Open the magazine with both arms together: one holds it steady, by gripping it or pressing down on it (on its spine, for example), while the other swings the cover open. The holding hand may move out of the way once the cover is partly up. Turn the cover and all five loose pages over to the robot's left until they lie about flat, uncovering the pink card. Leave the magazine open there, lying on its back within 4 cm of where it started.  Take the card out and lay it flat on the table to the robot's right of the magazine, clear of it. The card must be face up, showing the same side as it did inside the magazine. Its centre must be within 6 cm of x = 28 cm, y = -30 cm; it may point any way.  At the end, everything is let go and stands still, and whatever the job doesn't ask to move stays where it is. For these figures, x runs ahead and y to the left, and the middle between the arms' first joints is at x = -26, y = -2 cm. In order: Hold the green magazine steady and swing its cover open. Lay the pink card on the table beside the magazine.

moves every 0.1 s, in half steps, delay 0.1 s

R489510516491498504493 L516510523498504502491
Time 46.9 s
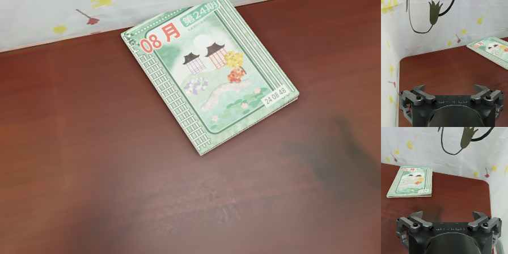C568 R592707326462558572588499547102e620668182 L429705289504556583600503493102e458659142

R478518530482496509493 L532518547496508501491
R461526554473492515484 L556528578494514501477
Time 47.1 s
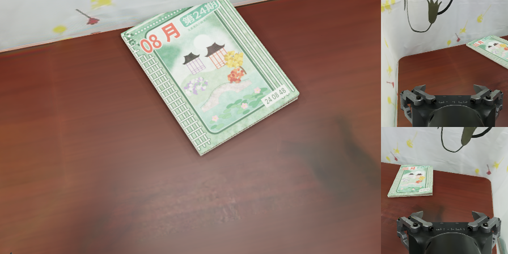C568 R591709328461561569588504547099e624669186 L431706292505558582600503492097e455661144

R451536566464490520488e740368684 L566538594491516502482e378544583
R451560564452486515481e717356731 L574540602491518502472e321500604
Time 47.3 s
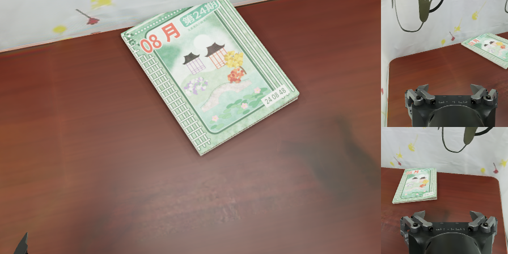C568 R586709334454562564587514548090e638666197 L437709300508560580599503487085e445666151

R450568570448486517487e650382750 L573544599489518502480
R457564577453486513480e587406747 L571550595487518504472
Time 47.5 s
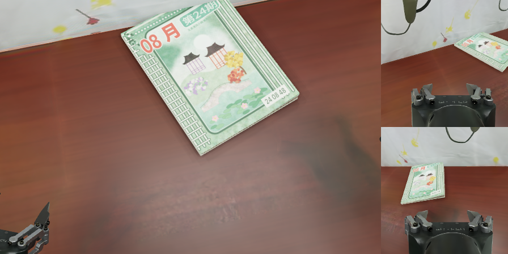C568 R579714339446567550582530548080e656654218 L445713311513562577598503481069e427666163

R469556578459488511486 L569550597489518504480e369478675
R466552571461490515481 L565550596489518504472e405484679
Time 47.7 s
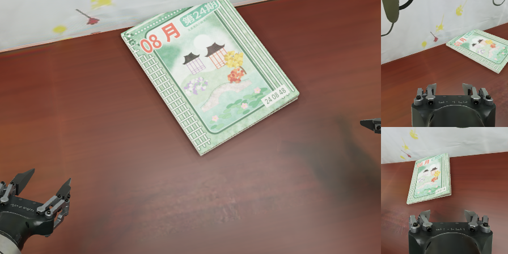C568 R573721347438571533577545546066e664645245 L455719324519566573596503473048e409664184

R461550576458490518487e474460689 L563552597489518506480
R457550587455490520481e451446713 L563552599489516506472
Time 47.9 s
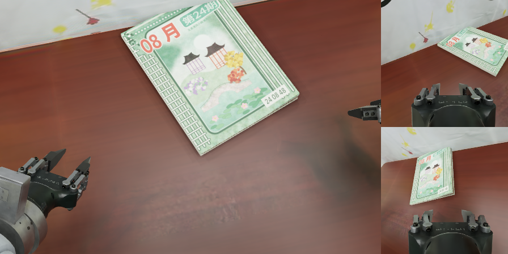C568 R569724350435571526573552544058e663644255 L461722331522568570595503468036e403663198

R455558597447488521487e419434743 L563552599489516504481
R452566611441488521492e374420779 L563554599489516504476
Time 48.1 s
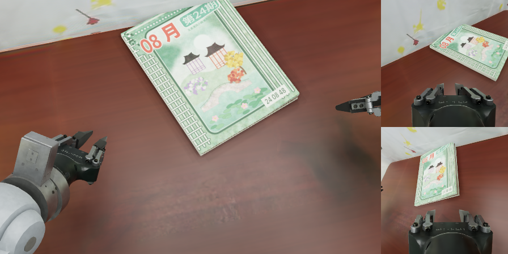C568 R564727352429568518568560541048e661644266 L468727341525571566592502462020e401663215

R457568630437486521500e315416809 L561554599489516504485
R473566643442484515500e266422810 L555552588491514504494
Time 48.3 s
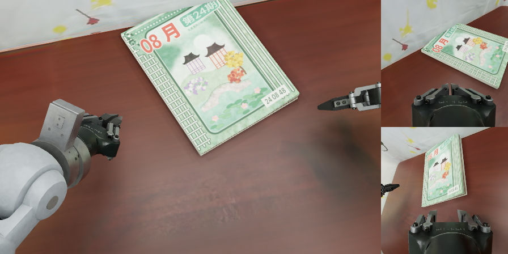C568 R553734352420560503558576531043e654645282 L478734354530574560589501454000e403663235

R494558662449484509500e207442797 L544550578491512504500
R517542670464486499500e190464750 L532544557493508503500e533492586
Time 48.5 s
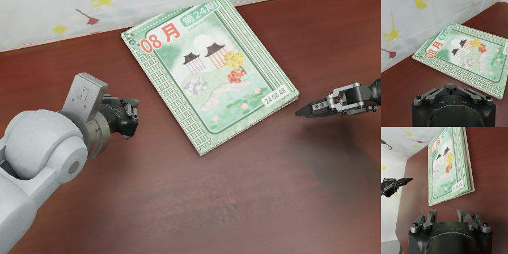C568 R546741351414551489549586517043e642645297 L484739361532576556587501450000e406663246

R529520679479486492500e174502694 L520536546495506503500
R530490673498486489500e212516635 L511530527495504503500
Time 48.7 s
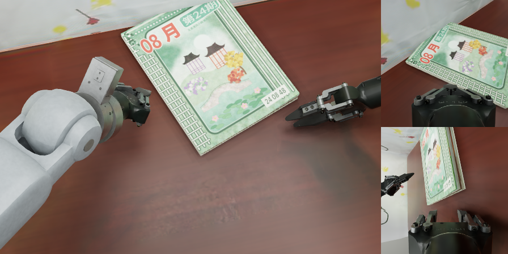C568 R545747354411543483543590502042e627645310 L486742366533577554585500448000e409663253

R523478657513480484500e269518590 L509518516
R513474633522474480500e326516557 L501510506e499480518
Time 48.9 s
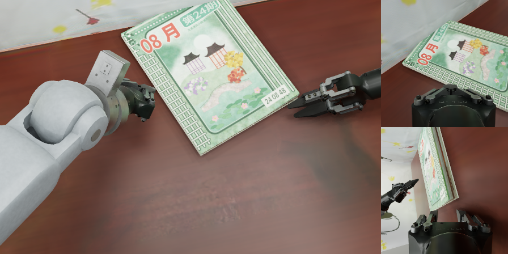C568 R546747357410540483542591497040e619646316 L487744367533578553585501447000e410662256

R500500500500500500500 L500500500
R500500500500500500500 L500500500
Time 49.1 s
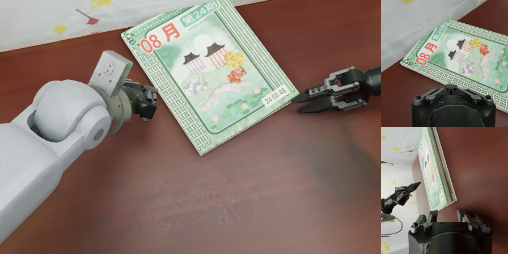C568 R548747360410540484541591495041e615645318 L488744367533578553585500447000e410661257

R502500490493504505500
R507506503 L507502497
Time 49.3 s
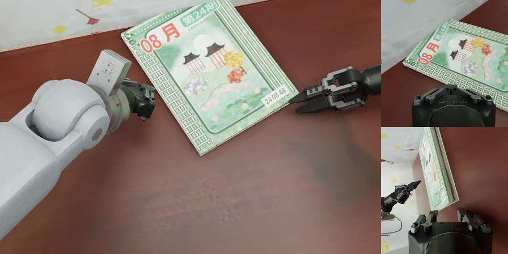C568 R547747359409539484540591494041e613644319 L487744368532578554585501448000e410660258

R502502502 L504500499
Re514506492 L504500499
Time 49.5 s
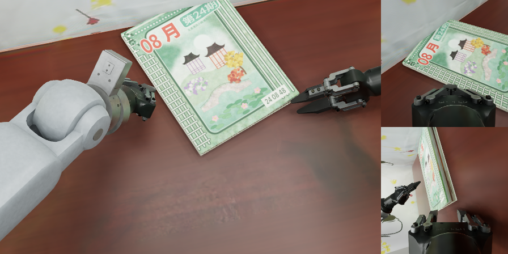C568 R548747359409539484540591494041e614645318 L487744368532578554585501448000e410660258

Re514506492 L504500499e503510494
Le503508494
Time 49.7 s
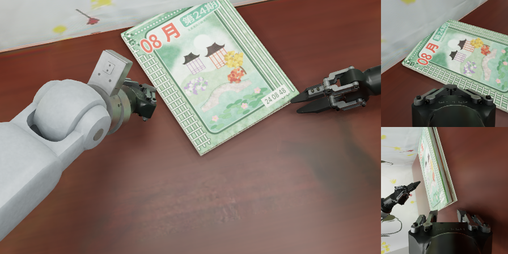C568 R548747359409539484540591494041e615645318 L488745368532578553585501448000e410661257

hold
hold
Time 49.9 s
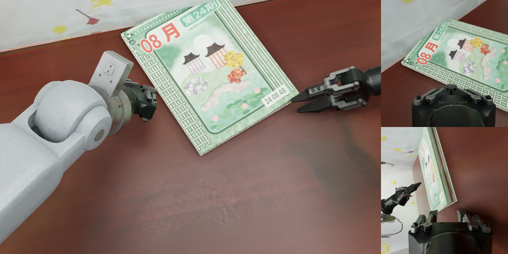C568 R548747359409539485540591494041e615646317 L488745367532578553585501448000e411661257

hold
hold
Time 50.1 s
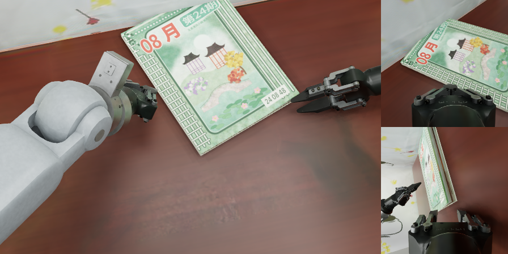C568 R548747359409539485540591494041e615646317 L488745367532578553585501448000e411661257

hold
hold
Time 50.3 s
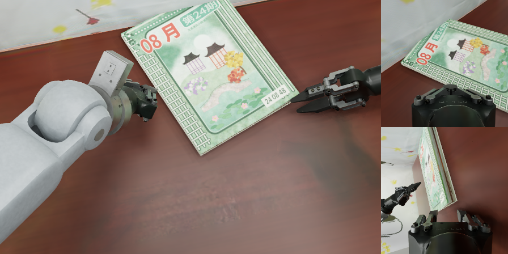C568 R548747359409539484540591494041e615646317 L488744368532578553585501448000e411661257

hold
hold
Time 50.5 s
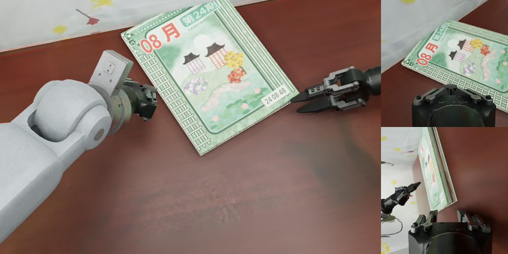C568 R548747359409539485540591494041e615645318 L488744368532578553585501448000e411661257

R507470526507492493500 L498484498498500498500
R515438552515484487500 L497466495
R506454576516484489500 L494482501
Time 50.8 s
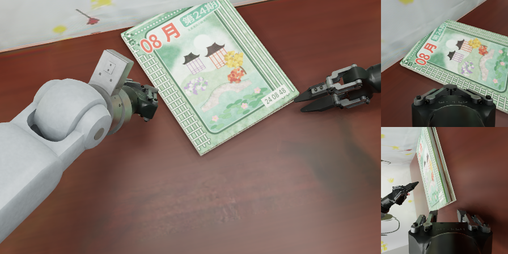C568 R550745361411543482544590497041e613643319 L489743367533578552585499447000e410661257

R499498579514484490500 L497510504502502500500e491472515
R500542531511484484500 L498522502e494468521
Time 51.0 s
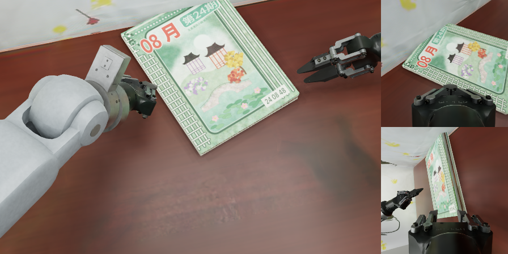C568 R550739371413545482545589504041e606641322 L489741367534578553585499447000e409659257

R495536505506488491500 L491518504
R492514500 L489506506
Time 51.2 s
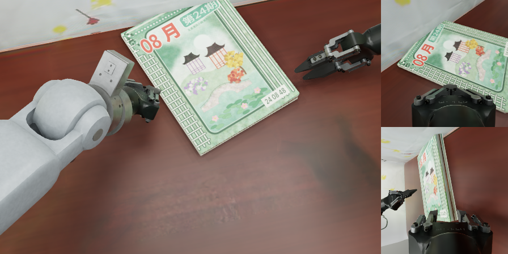C568 R550744373417551480550586510041e600646322 L489743367534578552584499446000e409657259

R492502500 L493502503e497490506
R493496503 L495500503e497490506
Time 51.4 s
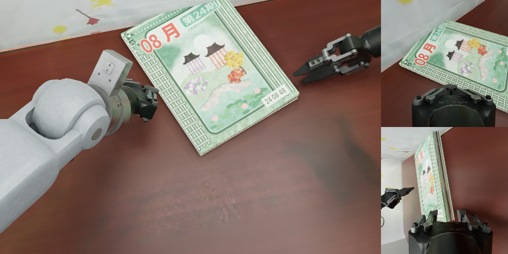C568 R550746372417552479551585511041e599647322 L489744367534578552584499446000e409656260

R493494503 L493500503
R493494503 L493500503
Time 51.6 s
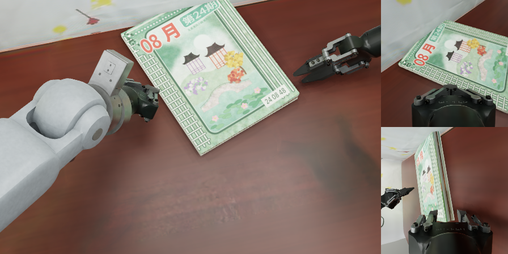C568 R550746372417552479551585511041e599647322 L489744367534578552584499446000e409656260

R493496503 L493500503
R495496503 L493502503
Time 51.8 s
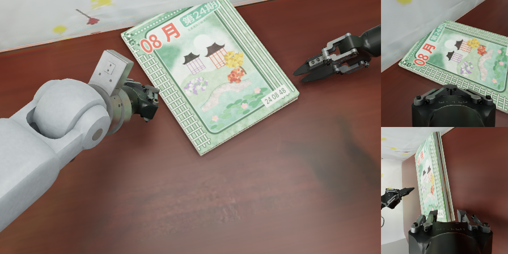C568 R550745372417552479551585511041e599647322 L489744367534578552584500446000e409656260

L495500503
hold
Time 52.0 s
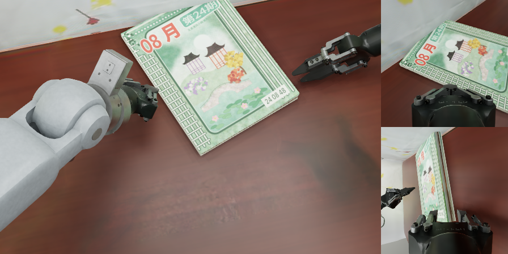C568 R549745373417552479550586511041e599647322 L489744367534578553584500446000e409656260

hold
hold
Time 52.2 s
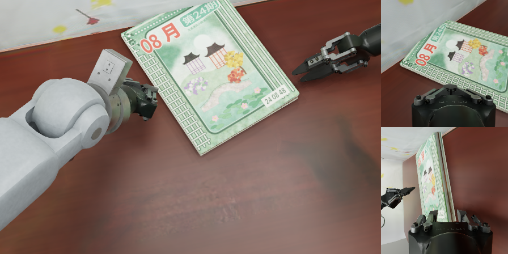C568 R549745373417552479550586511041e599647322 L489744367534578553584500446000e409656260

hold
R493506497500500500500 L505506505500500500509
R485512491 L512510510
R482510488 L515512509
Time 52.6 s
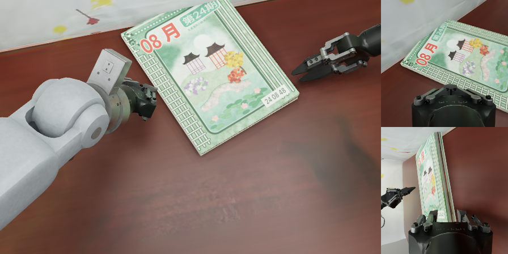C568 R548746372417552479551586511041e598647322 L489745368533578553585500447000e410656261

R484506489 L511512504e504480523
R487502493 L504512501e500472522
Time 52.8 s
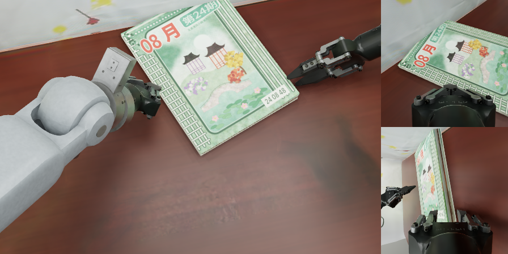C568 R547746371417552479551586511041e598646323 L490746369534578553585499447000e410656262

R491502494 L502506500
R493498497 L504504501
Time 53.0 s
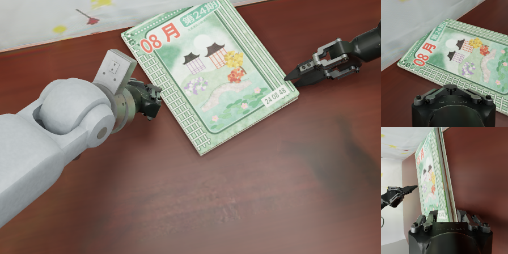C568 R546747370417552479550586511041e598645323 L490747369533578553585500447000e410653264

R494496497 L506504501
R494494497e514488501 L506506501e501482516
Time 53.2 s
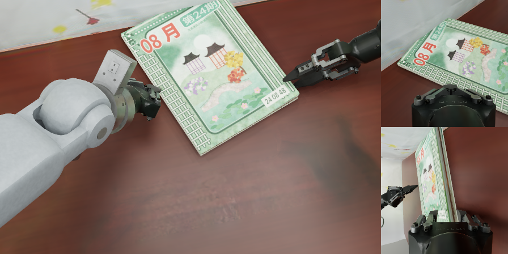C568 R545746370417552479550586511041e598644323 L490747369533578553585500447000e410653265

R496494497e514488501 L504510499e501478518
R496490501 L502510500
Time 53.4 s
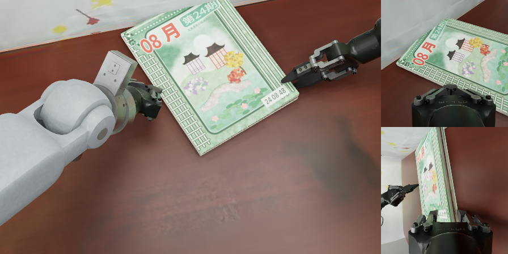C568 R544746369417552479551585512041e598643324 L490748369534578553585499447000e410651266

R496492499 L504510499
R493490495 L504506499
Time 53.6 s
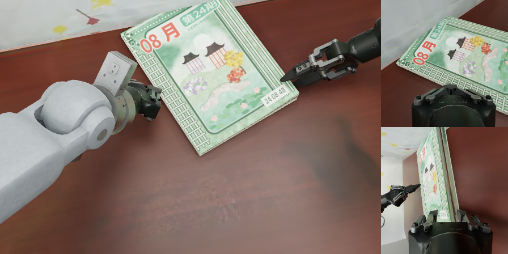C568 R544745369417552479550586511041e599642324 L490748369534578553585500447000e410650267

R491488494 L505506497e502484513
R493488495500500500495 L505506497e501480515
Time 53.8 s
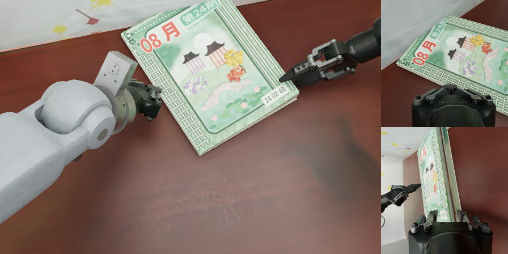C568 R543744369417552479550586511041e599639325 L490748370534578553585500447000e410649267

R497492495500500500495 L503506496
R500496498500502500495 L503504496
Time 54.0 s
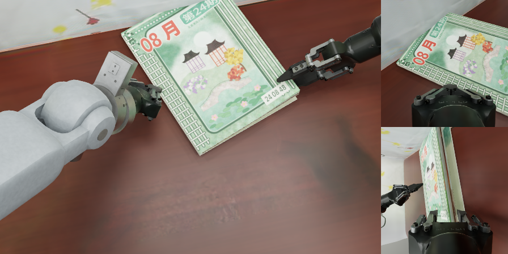C568 R542743368417552479550586512038e599637325 L490748370534578553585500447000e410648268

R502500498500502500495 L505504497
R502500498500500500495 L503504496
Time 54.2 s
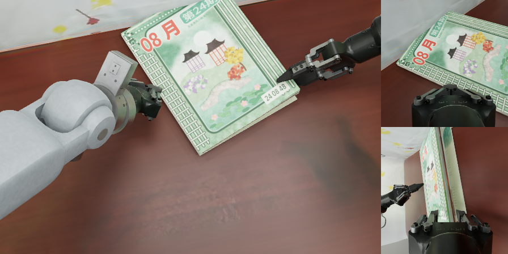C568 R542743368417552479551586511037e600637325 L490748370534578553585500447000e411648268

R502500500500500500495 L503504496
R504500501500500500495 L503504496
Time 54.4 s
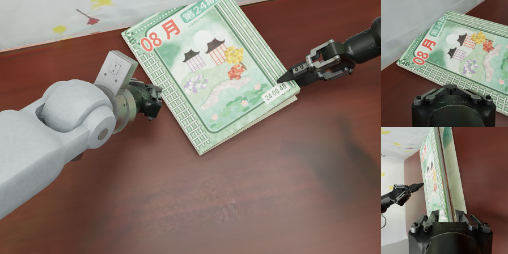C568 R542743368417552479551586511034e600636325 L490748370534578553585500447000e411648268

R504500501500500500495 L503504496
R502502500500500500495 L503504496
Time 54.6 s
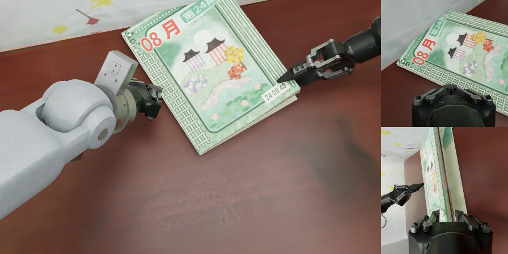C568 R542743368417552479550586511030e600636325 L490748370534578553585500447000e411648268

R502502500500500500495 L503504496
R502502500500500500495 L501504496
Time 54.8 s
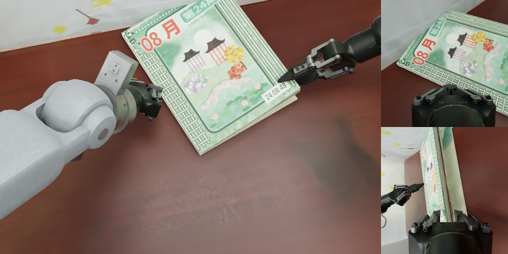C568 R542743368417552479550586511028e600637325 L490748370534578553585500447000e411648268

R500500500500500500495 L501504496
L501504496
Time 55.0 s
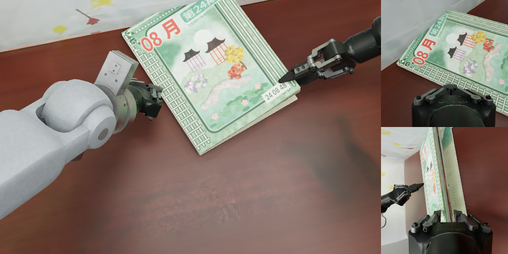C568 R542743368417552479550586511026e600637325 L490748370534578553585500447000e411648268

L501504496
L501504496
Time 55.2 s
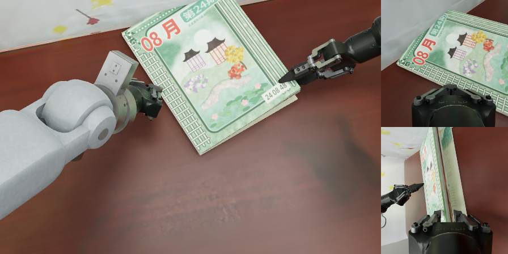C568 R542743368417552479550586511025e600636325 L490748370534578553585500447000e411648269

R500486498509498498509 L501504496
R501472496515496495500 L501506496
R491444492516498491500 L501506496
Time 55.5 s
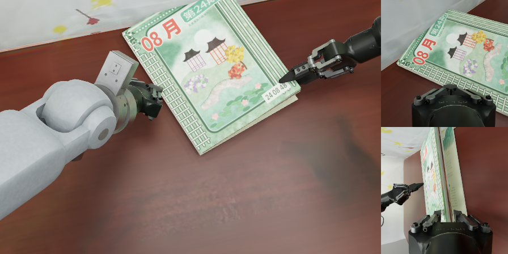C568 R542742368418554481552584515025e601632326 L490748370534578553585500447000e411648269

R484426487516498489500 L501506496
R470408478516496489500 L499506496e500484510
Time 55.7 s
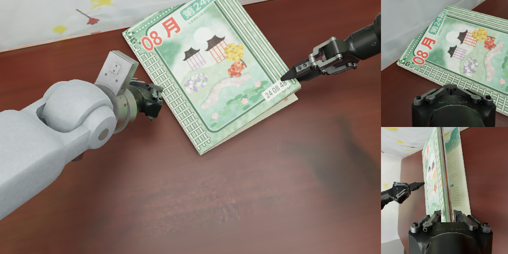C568 R542737368421559484555580521025e603621326 L490748370534578553585500447000e411647269

R462408473519496485500 L499506496e502480513
R453414467517496485500e514372470 L499506496
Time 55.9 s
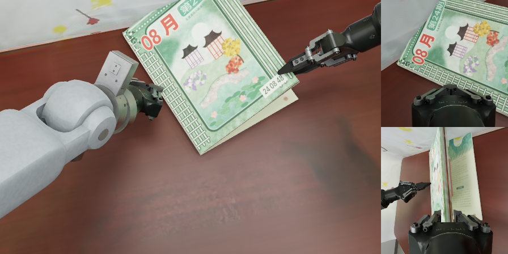C568 R539726366425566489561574529025e604603324 L491748370534577553585500447000e411646270

R450420462517494487500e510388467 L499506494
R443426459517492487500 L499506494
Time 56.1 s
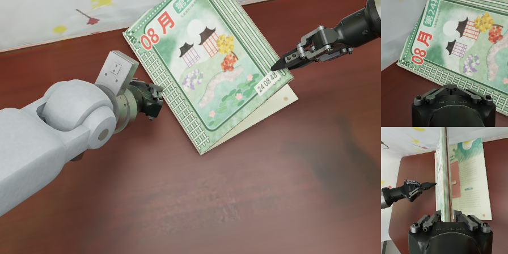C568 R536721364429570491564570533025e605593322 L491748370534577553584500446000e411645270

R441434458515492485500 L499506496
R432442450523484494521 L499506496
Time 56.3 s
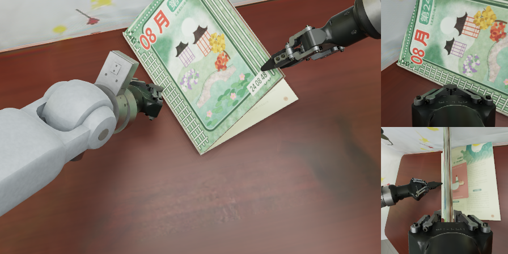C568 R531714361433574494567564538025e604584319 L491748370534577553584500446000e411645270

R427448445530474504521e509454473 L499506494e502486509
R428462438531472506533e516472481 L499506494e502482511
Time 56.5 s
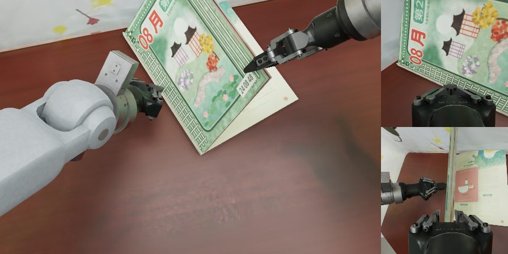C568 R524708356434575497564558549036e602577316 L491748370534577553585500447000e411645270

R426464441531474508522 L499506496
R434480441529474508518 L492484490502500498500
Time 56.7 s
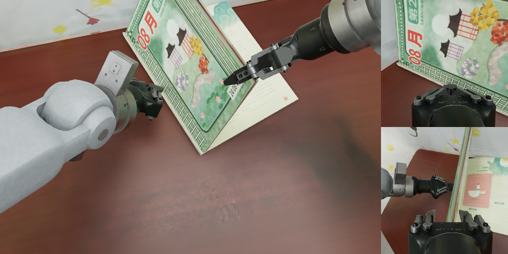C568 R517705351433574499558553562055e603574314 L491748370534577553585500447000e411643271

R439490446531472506508 L483460484505500497500
R449502449529474506500e489504506 L469424482509500494500
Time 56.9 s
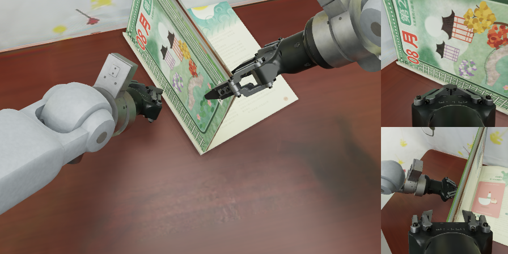C568 R509703345431572502548544576066e602572314 L488747367534577553585499447000e408641269

R450504454528474505500e490510508 L468394488514500492500
R453510458527476507500 L467382483516500489500
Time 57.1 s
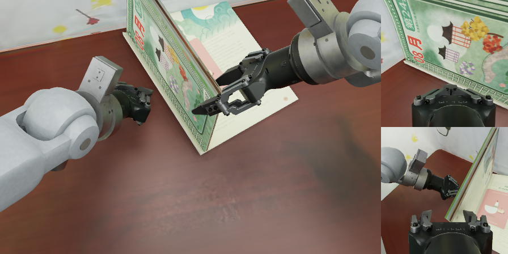C568 R505703342429571503542538583067e600573314 L485741366535575556585500447000e404639264

R455512461527476507500 L469380480519500487500
R459518460526478505500 L467386480518500489500
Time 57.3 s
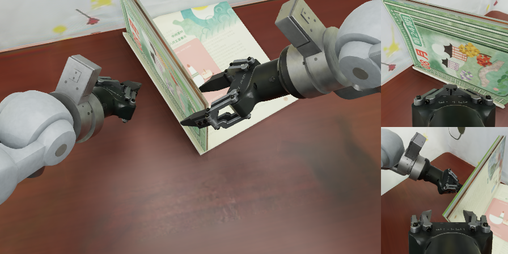C568 R499704338427568504531528591067e597574316 L479727363538569561585499448000e397633255

R460518464526480505500 L472390478518502489500e460482411
R462520462524478504500e483526517 L473418483516500489500e472492421
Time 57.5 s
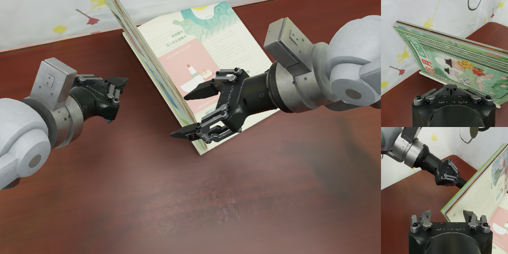C568 R495705335425566506524519595067e594576317 L476716361541564565585500447000e393631246

R464524465524478503500e488534520 L473448481512500490500
R466520473520484504500 L477476481507500495500
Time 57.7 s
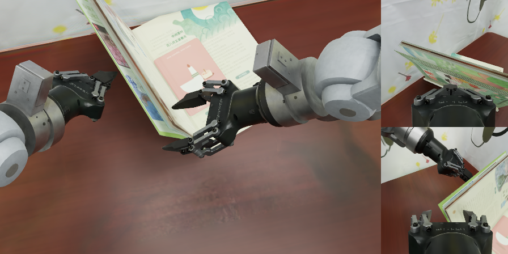C568 R491708332424565506516510598067e592578319 L473712359543560567585499447000e391630240

R472520474517484505500 L474492487507500497500
R481516480512488502500e495528513 L482502488
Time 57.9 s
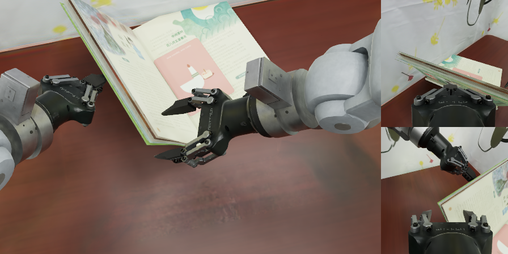C568 R489709330423563506512505599067e590580320 L471711358543559568585499447000e390629237

R490516488506494499500e512526510 L481506490
R492504499 L488498498
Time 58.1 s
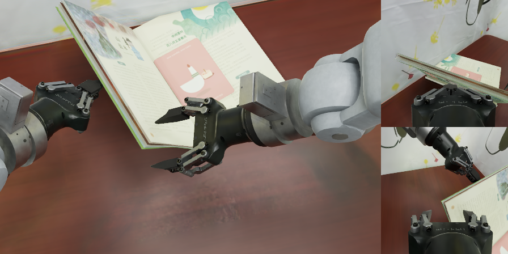C568 R487711328423563505507501600067e590583321 L470712356544558569585499447000e390629235

L493494503
L497492506
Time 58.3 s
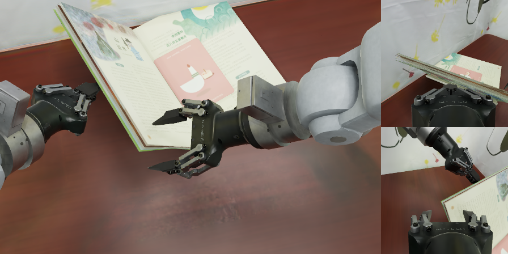C568 R487711327422563505507500600067e590584322 L469713355544558569585499447000e390629234

L497492506
L497492504
L497492504
L497494504
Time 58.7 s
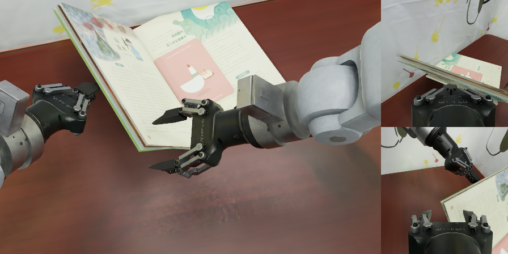C568 R487711328422563505507500600067e590584322 L469713355544558569585499447000e390629234

L500494502
L500496502
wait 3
R506508520498508498505 L480516488502500498490
R511516537497518495505 L458536474505500497500
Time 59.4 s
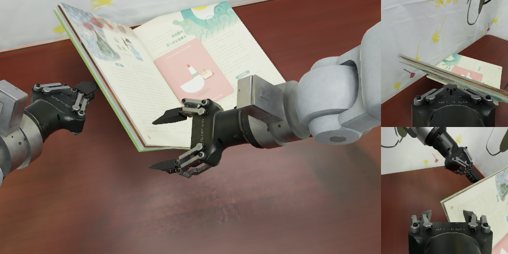C568 R487712329423563507509501600068e591584322 L468711356545556570584500446000e389629233

R519528561494528491512 L440564462502498498500
R525536572492534486510e529532508 L442570462503498496500
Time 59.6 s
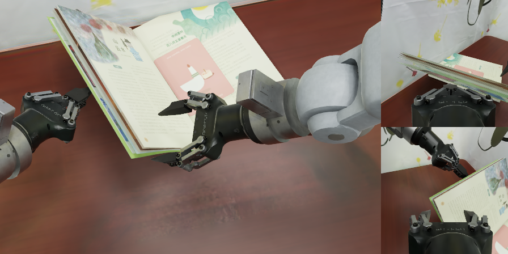C568 R489714333425565511516502599072e591585322 L464715353545554571584500446000e389629230

R525538582492538486515e531538510 L449576468503498496500
R522538579490538488511 L451584470504496499500
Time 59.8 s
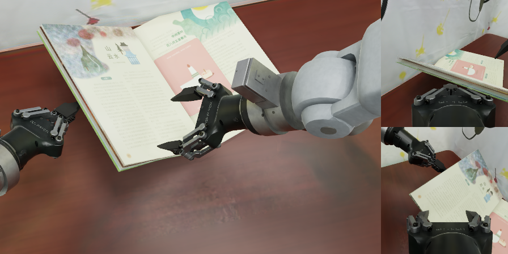C568 R492718341431570519529503596080e593588323 L459722350546552572584499447000e389630228

R522540577492536486515 L460586476505498497500e507536497
R522542579492538486510e500540512 L470586478e509544504
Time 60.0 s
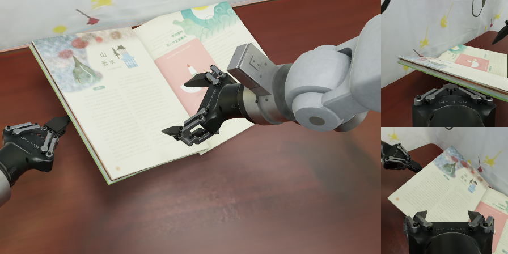C568 R495722350438574526543505590088e594591324 L455729347546550573585500447000e389632227

R518546575492536486511e499548514 L474576487
R520546575492538488507 L481566492
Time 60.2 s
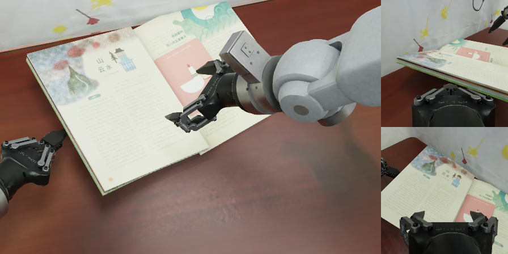C568 R498727358446578532555504583096e594595325 L452737345546549574585499447000e390636228

R520548577492538486500 L482554488
R515552572492536486500 L475548481
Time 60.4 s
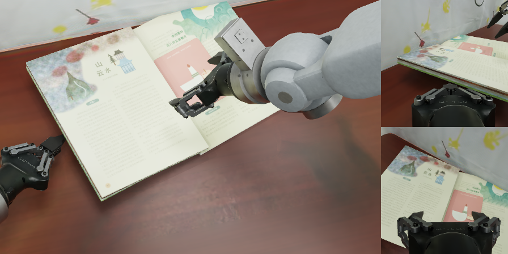C568 R501732366455582536567504574100e592600326 L450743345546549574585499447000e391639229

R510552563494532489500e481564513 L468528476
R508550552494528489500e488570510 L470512474
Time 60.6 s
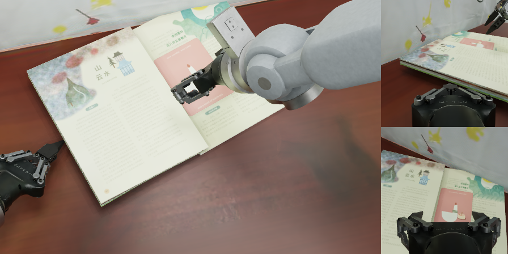C568 R503737373464585539576502565101e589604328 L448746343546549574585499447000e391640229

R504544533495524493500 L464484467
R497536524497518495500 L462466456
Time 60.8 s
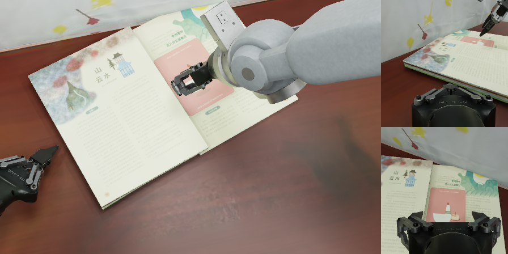C568 R505743378473587541583499555101e587612329 L443746339546549574585499447000e390637226

R493526507496512497500 L471460460
R495516503498506498500e502532500 L484462468
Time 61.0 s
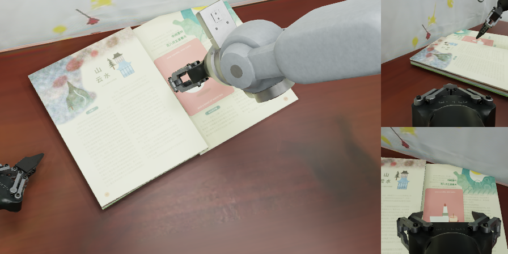C568 R505746379476588541585499552101e586615329 L440743336545550574585500448000e389634222

R494506501e510524500 L495478483
R498504498 L499494494
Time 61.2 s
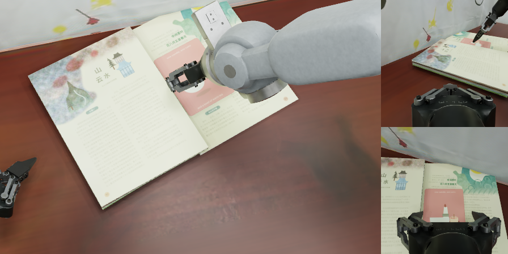C568 R504747379477588541586499551101e586617329 L438739333546550574585499448000e388632219

L506500499
L504500501
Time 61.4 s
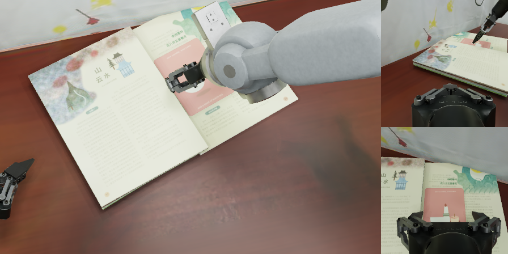C568 R504748379477588541586499551101e586618329 L438739332546550574585499448000e388631218

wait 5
R496510497499500504500
R495522495497498506500
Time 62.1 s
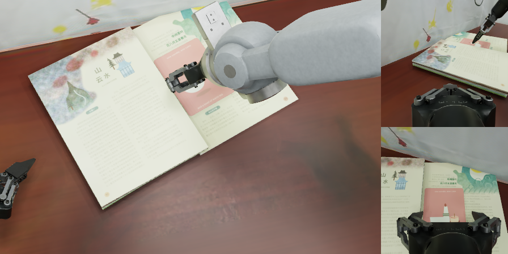C568 R504748379476588541586499551101e586618329 L438739333546550574585499447000e388631218

R501528496495500505500
R504522501e517532497
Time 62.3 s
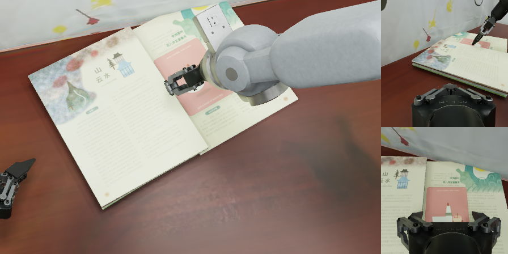C568 R503750378474588540586502551101e587620329 L438739333546550574585499447000e388631218

R504516501e517530497
R500514498
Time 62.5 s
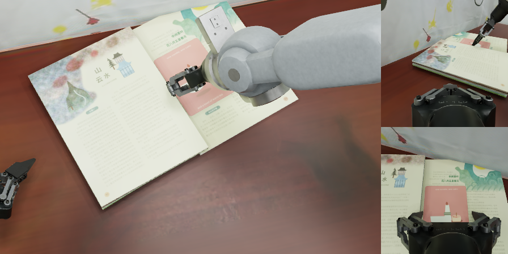C568 R504752378474588539586503551101e588623329 L438739333546550574585499447000e388631218

R498508500
R496506497
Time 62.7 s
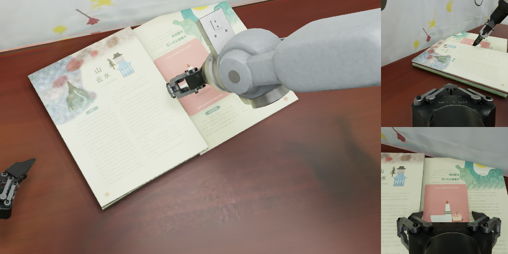C568 R504753379474588539586503551101e589625329 L438739333546550574585499447000e388631218

R494506497503500496500
R494510497505498493500
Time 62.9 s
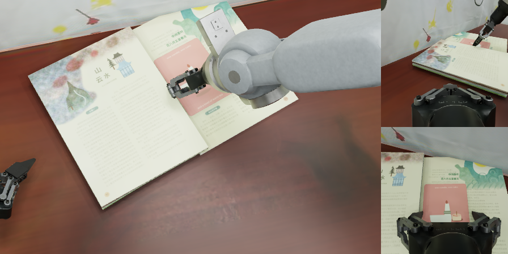C568 R504753379475588540586502550101e588625329 L438739333546550574585499447000e388631218

R494508497503498494495e496518499
R499508494498500498495e504516499
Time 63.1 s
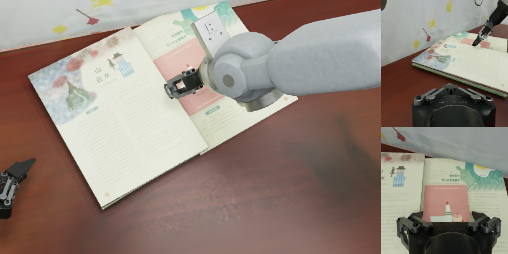C568 R503753379476588542586499551101e587625329 L438739333546550574585499447000e388631218

R501508494498500500495
R505508495498500500494
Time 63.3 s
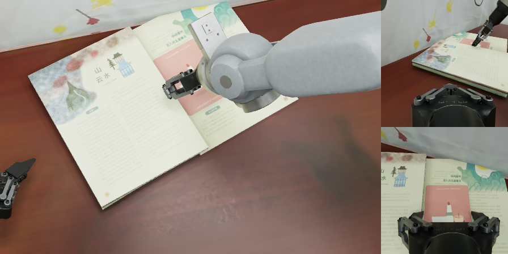C568 R502753379476588542586499551098e587627328 L438739333546550574585499447000e388631218

R505508495498500500495
R507508495498500498494
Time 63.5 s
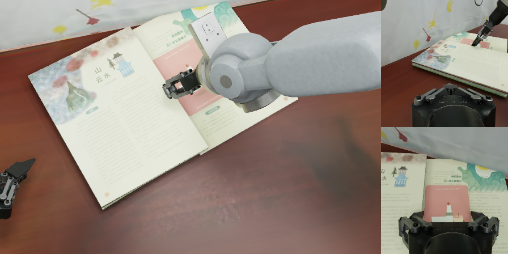C568 R502753379476588542586500551097e587627328 L438739333546550574585499447000e388631218

R507508495498500498507
R507508495
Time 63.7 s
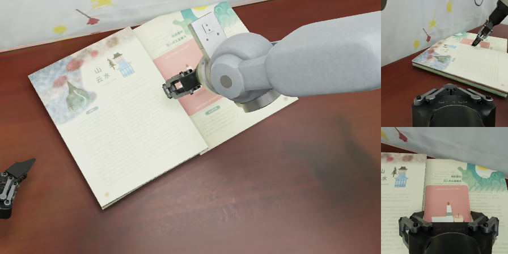C568 R502753379476588542586500551097e587627328 L438739333546550574585499447000e388631218

R507506495
R507502495
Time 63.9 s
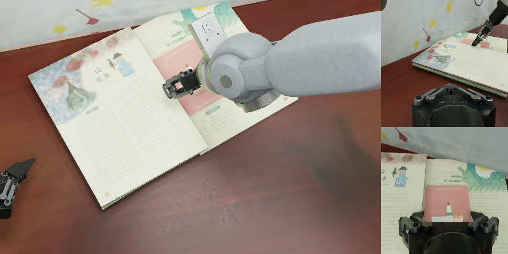C568 R502753379476588541586499551097e587627328 L438739333546550574585499447000e388631218

R507492495
R507482497
R502468502e525496499
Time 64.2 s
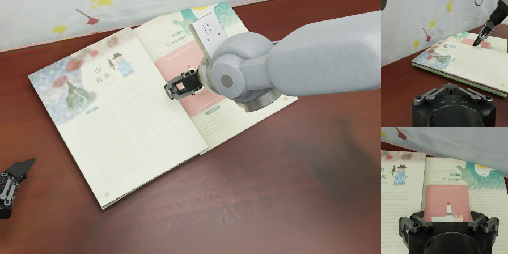C568 R504753378477588541586499551097e588626328 L438739333546550574585499447000e388631218

R499456506e529494497
R495470505
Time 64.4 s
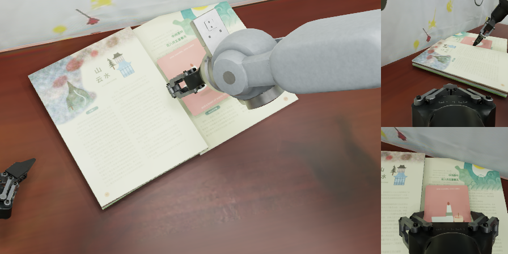C568 R505750378478589541586498551097e590625328 L438739333546550574585499447000e388631218

R494486501
R495492503
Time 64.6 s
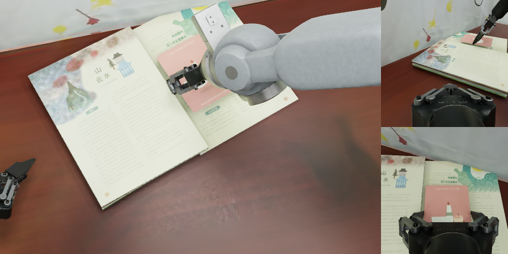C568 R505748378477589541586499551097e592625328 L438739333546550574585499447000e388631218

R495494503
R495492503
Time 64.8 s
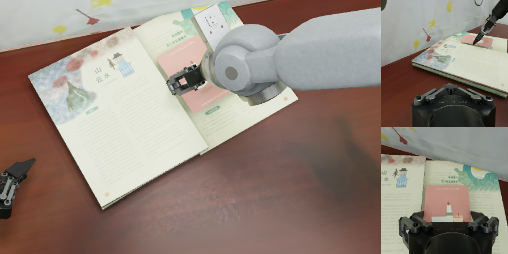C568 R505748378477589540586499551097e592625328 L438739333546550574585499447000e388631218

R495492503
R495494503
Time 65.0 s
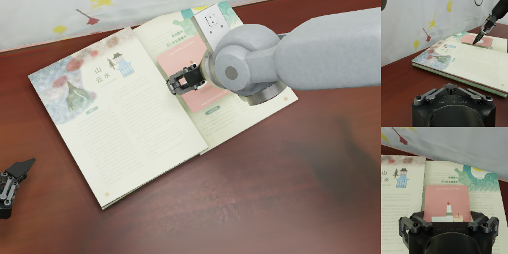C568 R504748378477588541586499551095e592625328 L438739333546550574585499447000e388631218

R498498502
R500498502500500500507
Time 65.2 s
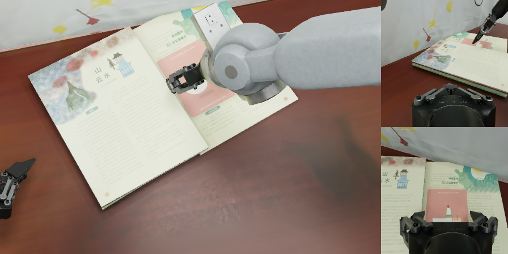C568 R504747378477588541586499551094e592625328 L438739333546550574585499447000e388631218

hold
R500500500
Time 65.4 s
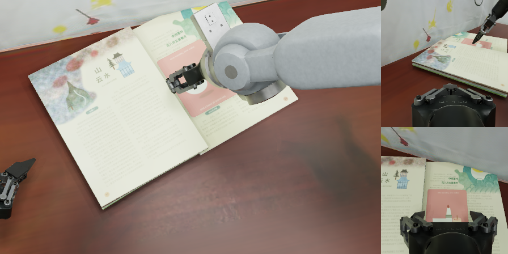C568 R504747378477588541586499551093e592625328 L438739333546550574585499447000e388631218

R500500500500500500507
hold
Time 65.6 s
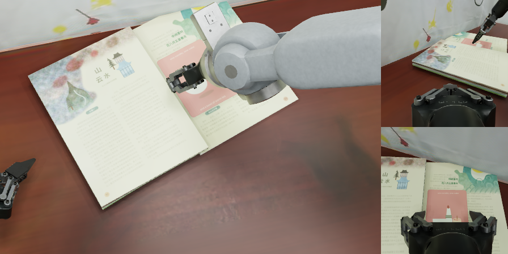C568 R504747378477588541586499551092e592625328 L438739333546550574585499447000e388631218

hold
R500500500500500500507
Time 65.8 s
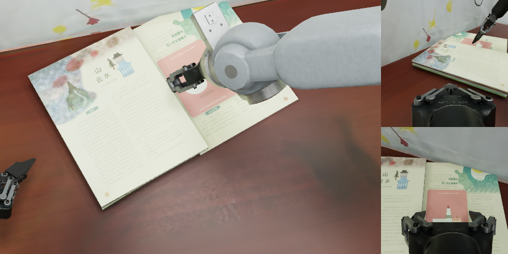C568 R504747378477588541586499551091e592625328 L438739333546550574585499447000e388631218

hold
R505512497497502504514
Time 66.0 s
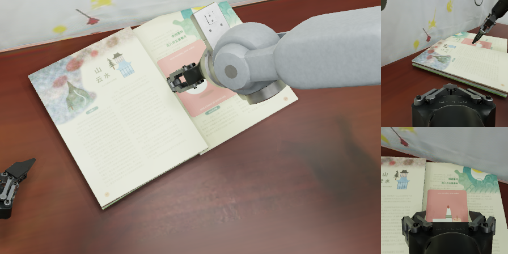C568 R504747378477588541586499551089e592625328 L438739333546550574585499447000e388631218

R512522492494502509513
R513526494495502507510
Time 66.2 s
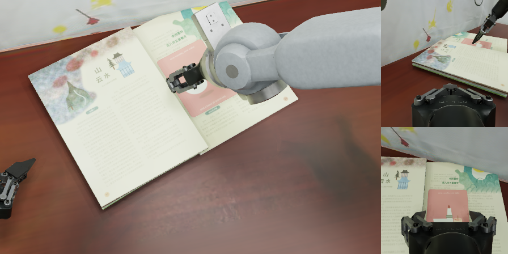C568 R504748378475588540586502551095e593625328 L438739333546550574585499447000e388631218

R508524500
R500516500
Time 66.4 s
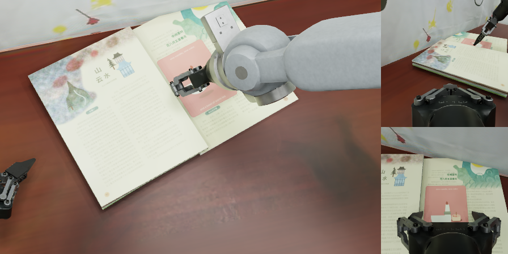C568 R506751378474589538586504550101e595627328 L438739333546550574585499447000e388631218

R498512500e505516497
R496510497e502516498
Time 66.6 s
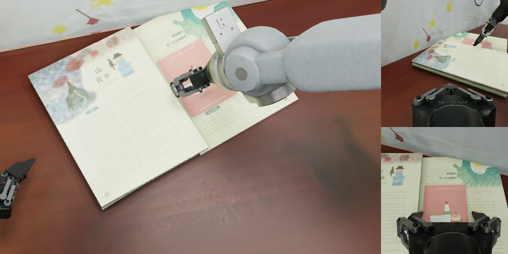C568 R505752378473588538586504550101e594628327 L438739333546550574585499447000e388631218

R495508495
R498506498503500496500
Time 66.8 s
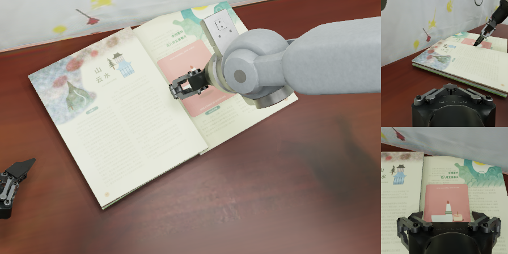C568 R505753377473588538586504550101e594630327 L438739333546550574585499447000e388631218

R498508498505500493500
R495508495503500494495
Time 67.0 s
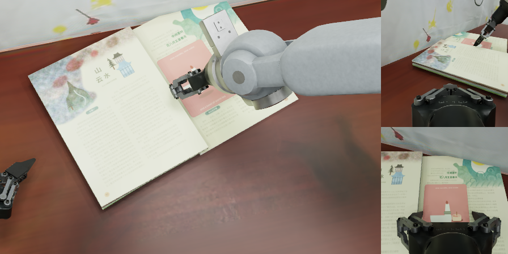C568 R505753378476588540587501550101e593630327 L438739333546550574585499447000e388631218

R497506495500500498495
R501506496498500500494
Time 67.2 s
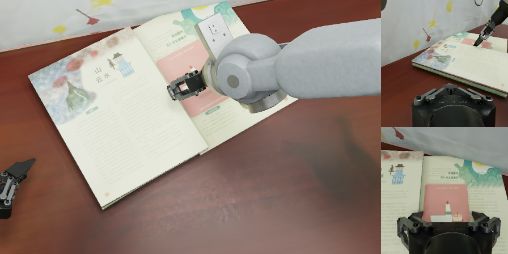C568 R504753378476588541587500550098e592630328 L438739333546550574585499447000e388631218

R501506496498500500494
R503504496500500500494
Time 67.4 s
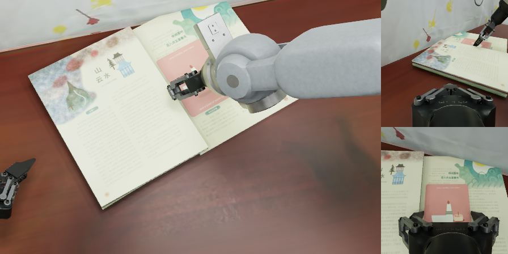C568 R504753378476588541587501550097e592630328 L438739333546550574585499447000e388631218

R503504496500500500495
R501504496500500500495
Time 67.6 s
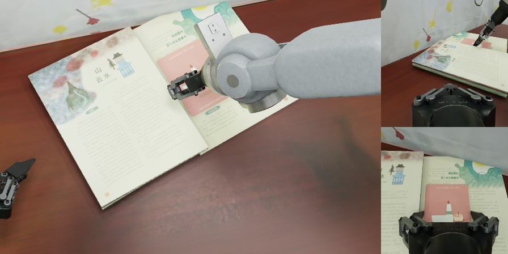C568 R504753378476588541587501550096e592630328 L438739333546550574585499447000e388631218

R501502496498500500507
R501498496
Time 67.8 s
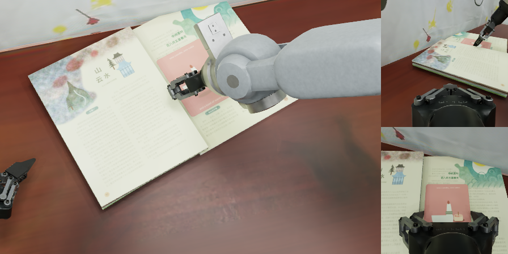C568 R504753378476588541587501550096e592630328 L438739333546550574585499447000e388631218

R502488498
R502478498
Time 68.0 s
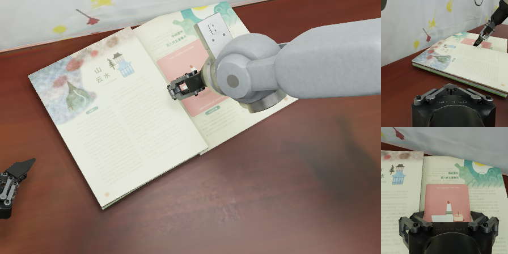C568 R505753377476588540587501550096e593630328 L438739333546550574585499447000e388631218

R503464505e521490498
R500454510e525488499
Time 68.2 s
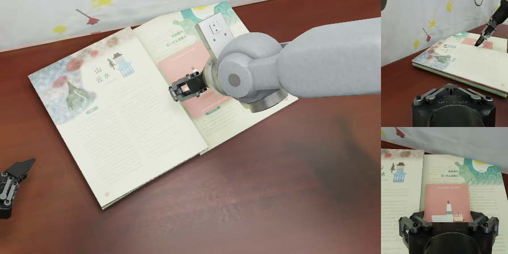C568 R506751376477589539587500550096e594629327 L438739333546550574585499447000e388631218

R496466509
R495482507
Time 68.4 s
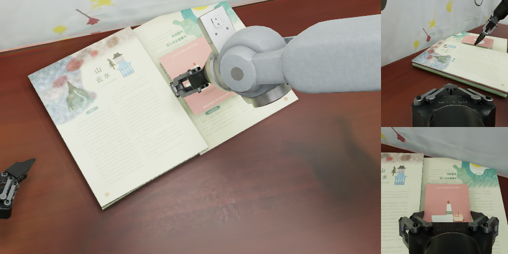C568 R506748377477589539587501550096e596628327 L438739333546550574585499447000e388631218

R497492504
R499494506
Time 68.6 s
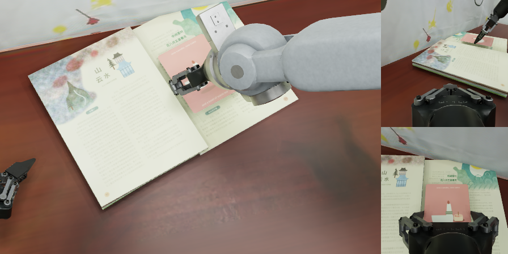C568 R506747377476589539587501550096e596628327 L438739333546550574585499447000e388631218

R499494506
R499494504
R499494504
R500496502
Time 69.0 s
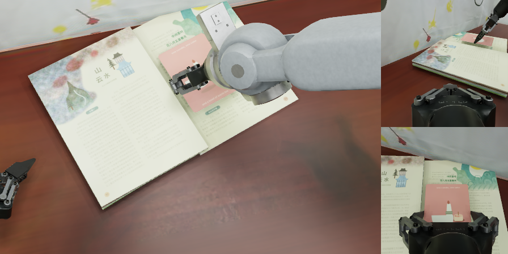C568 R506747377476589540587501550096e596628327 L438739333546550574585499447000e388631218

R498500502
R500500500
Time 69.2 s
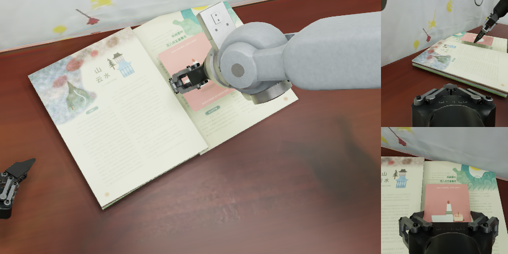C568 R506747378476589540587501550096e597628327 L438739333546550574585499447000e388631218

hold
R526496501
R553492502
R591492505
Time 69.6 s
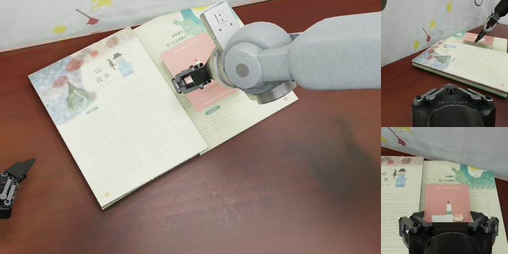C568 R508746378476588540587501550096e599627327 L438739333546550574585499447000e388631218

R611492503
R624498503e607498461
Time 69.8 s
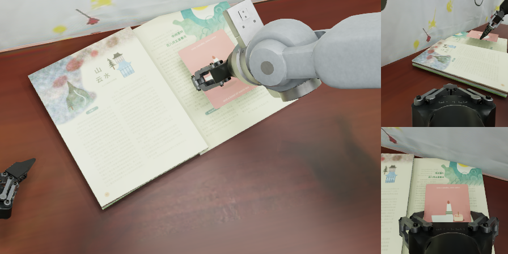C568 R518745379476588540587501550096e607625325 L438739333546550574585499447000e388631218

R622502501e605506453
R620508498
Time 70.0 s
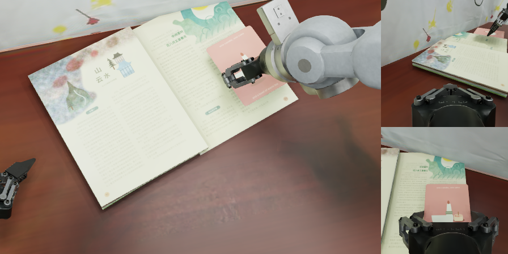C568 R534745380476588541586500550096e620624320 L438739333546550574585499447000e388631218

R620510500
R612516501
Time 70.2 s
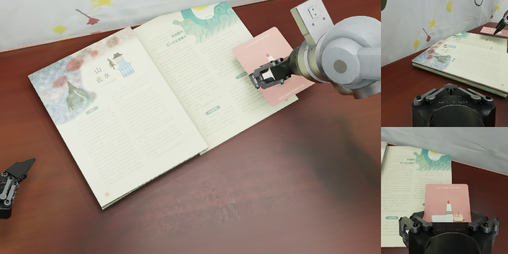C568 R542745380476588540586501550096e626624316 L438739333546550574585499447000e388631218

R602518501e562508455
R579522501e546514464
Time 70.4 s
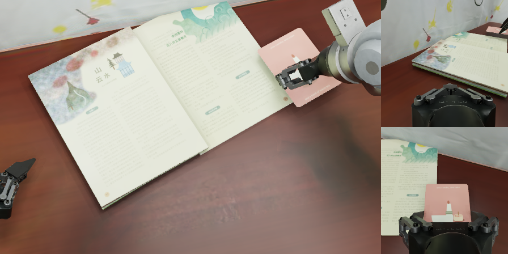C568 R553747380476588540586501551096e633623312 L438739333546550574585499447000e388631218

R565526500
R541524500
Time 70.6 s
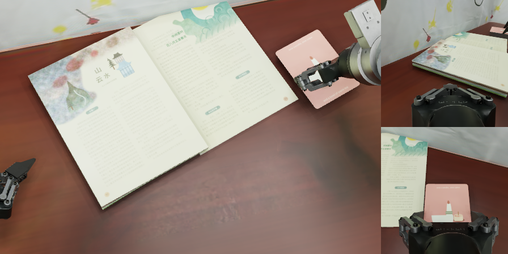C568 R561749380476588540586501550096e637624309 L438739333546550574585499447000e388631218

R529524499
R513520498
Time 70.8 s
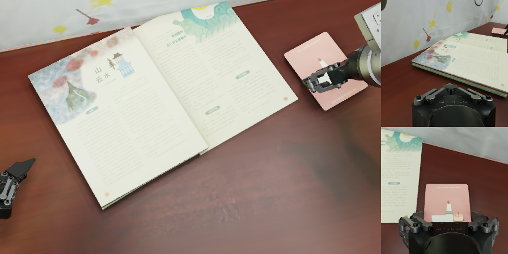C568 R564751380476588540587501550096e638625308 L438739333546550574585499447000e388631218

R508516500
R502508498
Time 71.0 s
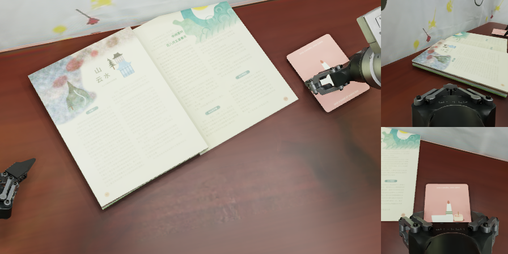C568 R565752380476588540587501550096e638625308 L438739333546550574585499447000e388631218

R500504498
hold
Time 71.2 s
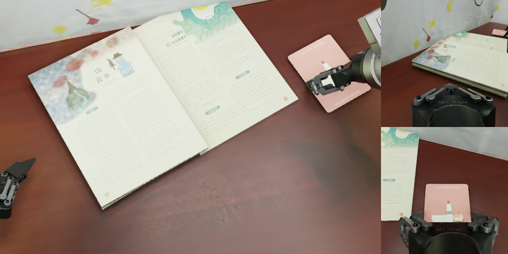C568 R566753380476589540587501550096e638626308 L438739333546550574585499447000e388631218

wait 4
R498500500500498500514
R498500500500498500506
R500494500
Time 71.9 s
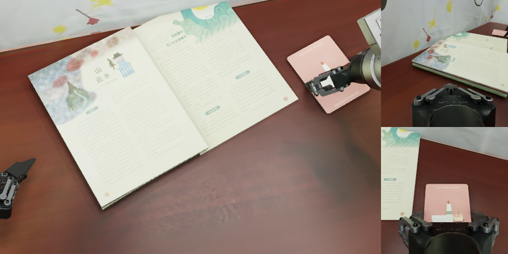C568 R566753380476589540586501550100e638626308 L438739333546550574585499447000e388631218

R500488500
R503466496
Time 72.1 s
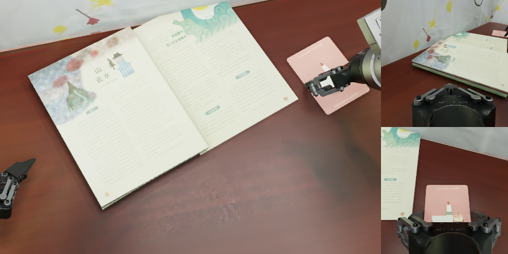C568 R565753380476589540586501551101e638625307 L438739333546550574585499447000e388631218

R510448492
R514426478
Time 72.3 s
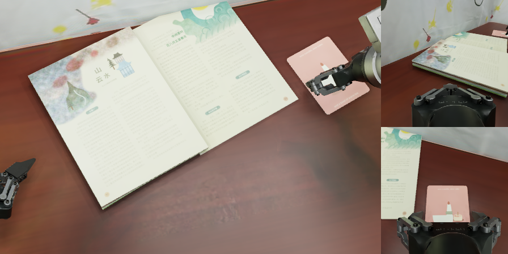C568 R566749379476589540586500551101e640624306 L438739333546550574585499447000e388631218

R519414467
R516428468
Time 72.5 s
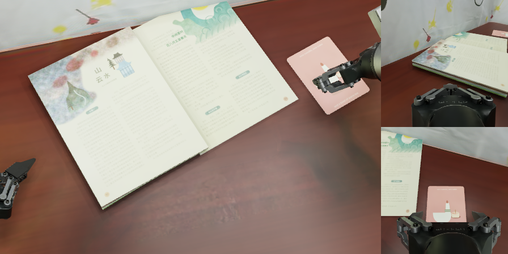C568 R569740376477589540586500551101e645619301 L438739333546550574585499447000e388631218

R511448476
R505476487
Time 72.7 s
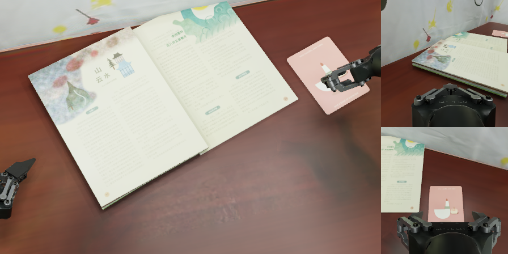C568 R570735374476589540586501551101e648618298 L438739333546550574585499447000e388631218

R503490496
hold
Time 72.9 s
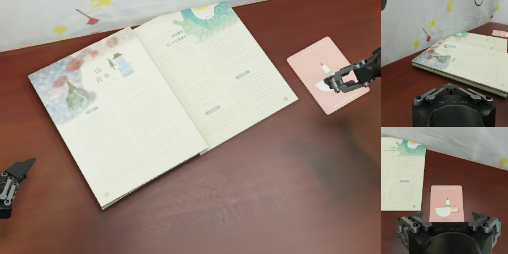C568 R570733373476589540586501551101e650617296 L438739333546550574585499447000e388631218

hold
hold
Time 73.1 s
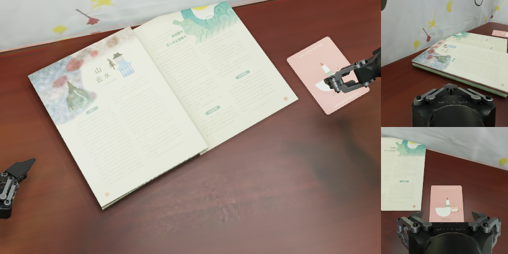C568 R570733373476589540586501551101e650617296 L438739333546550574585499447000e388631218

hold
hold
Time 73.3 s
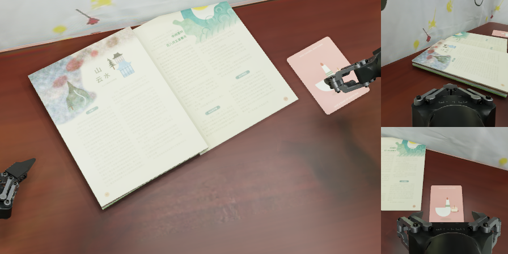C568 R570733373476589540586501551101e650617296 L438739333546550574585499447000e388631218

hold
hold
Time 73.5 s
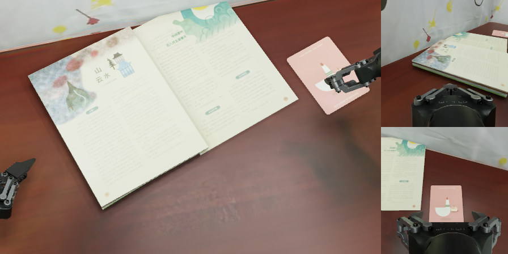C568 R570733373476589540586501550101e650617296 L438739333546550574585499447000e388631218

hold
hold
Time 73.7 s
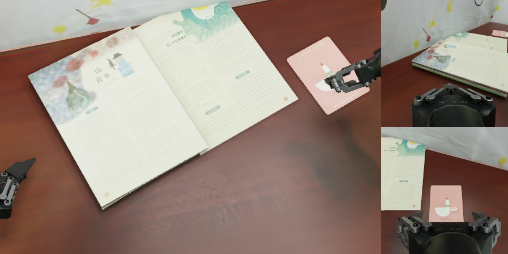C568 R570733373476589540586501550101e650617296 L438739333546550574585499447000e388631218

hold
hold
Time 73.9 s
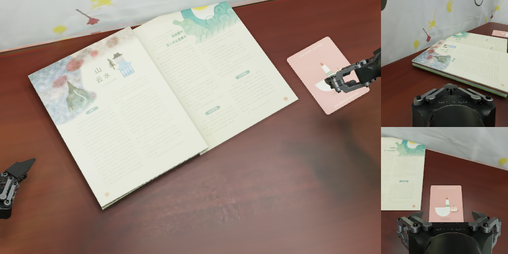C568 R570733373476589540586501550101e650617296 L438739333546550574585499447000e388631218

hold
hold
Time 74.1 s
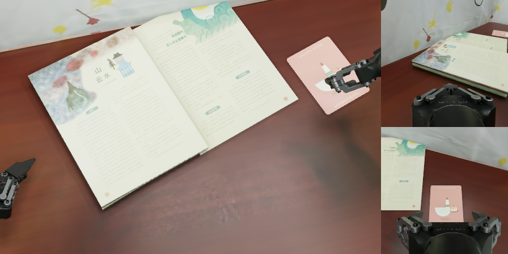C568 R570733373476589540586501551101e650617296 L438739333546550574585499447000e388631218

done
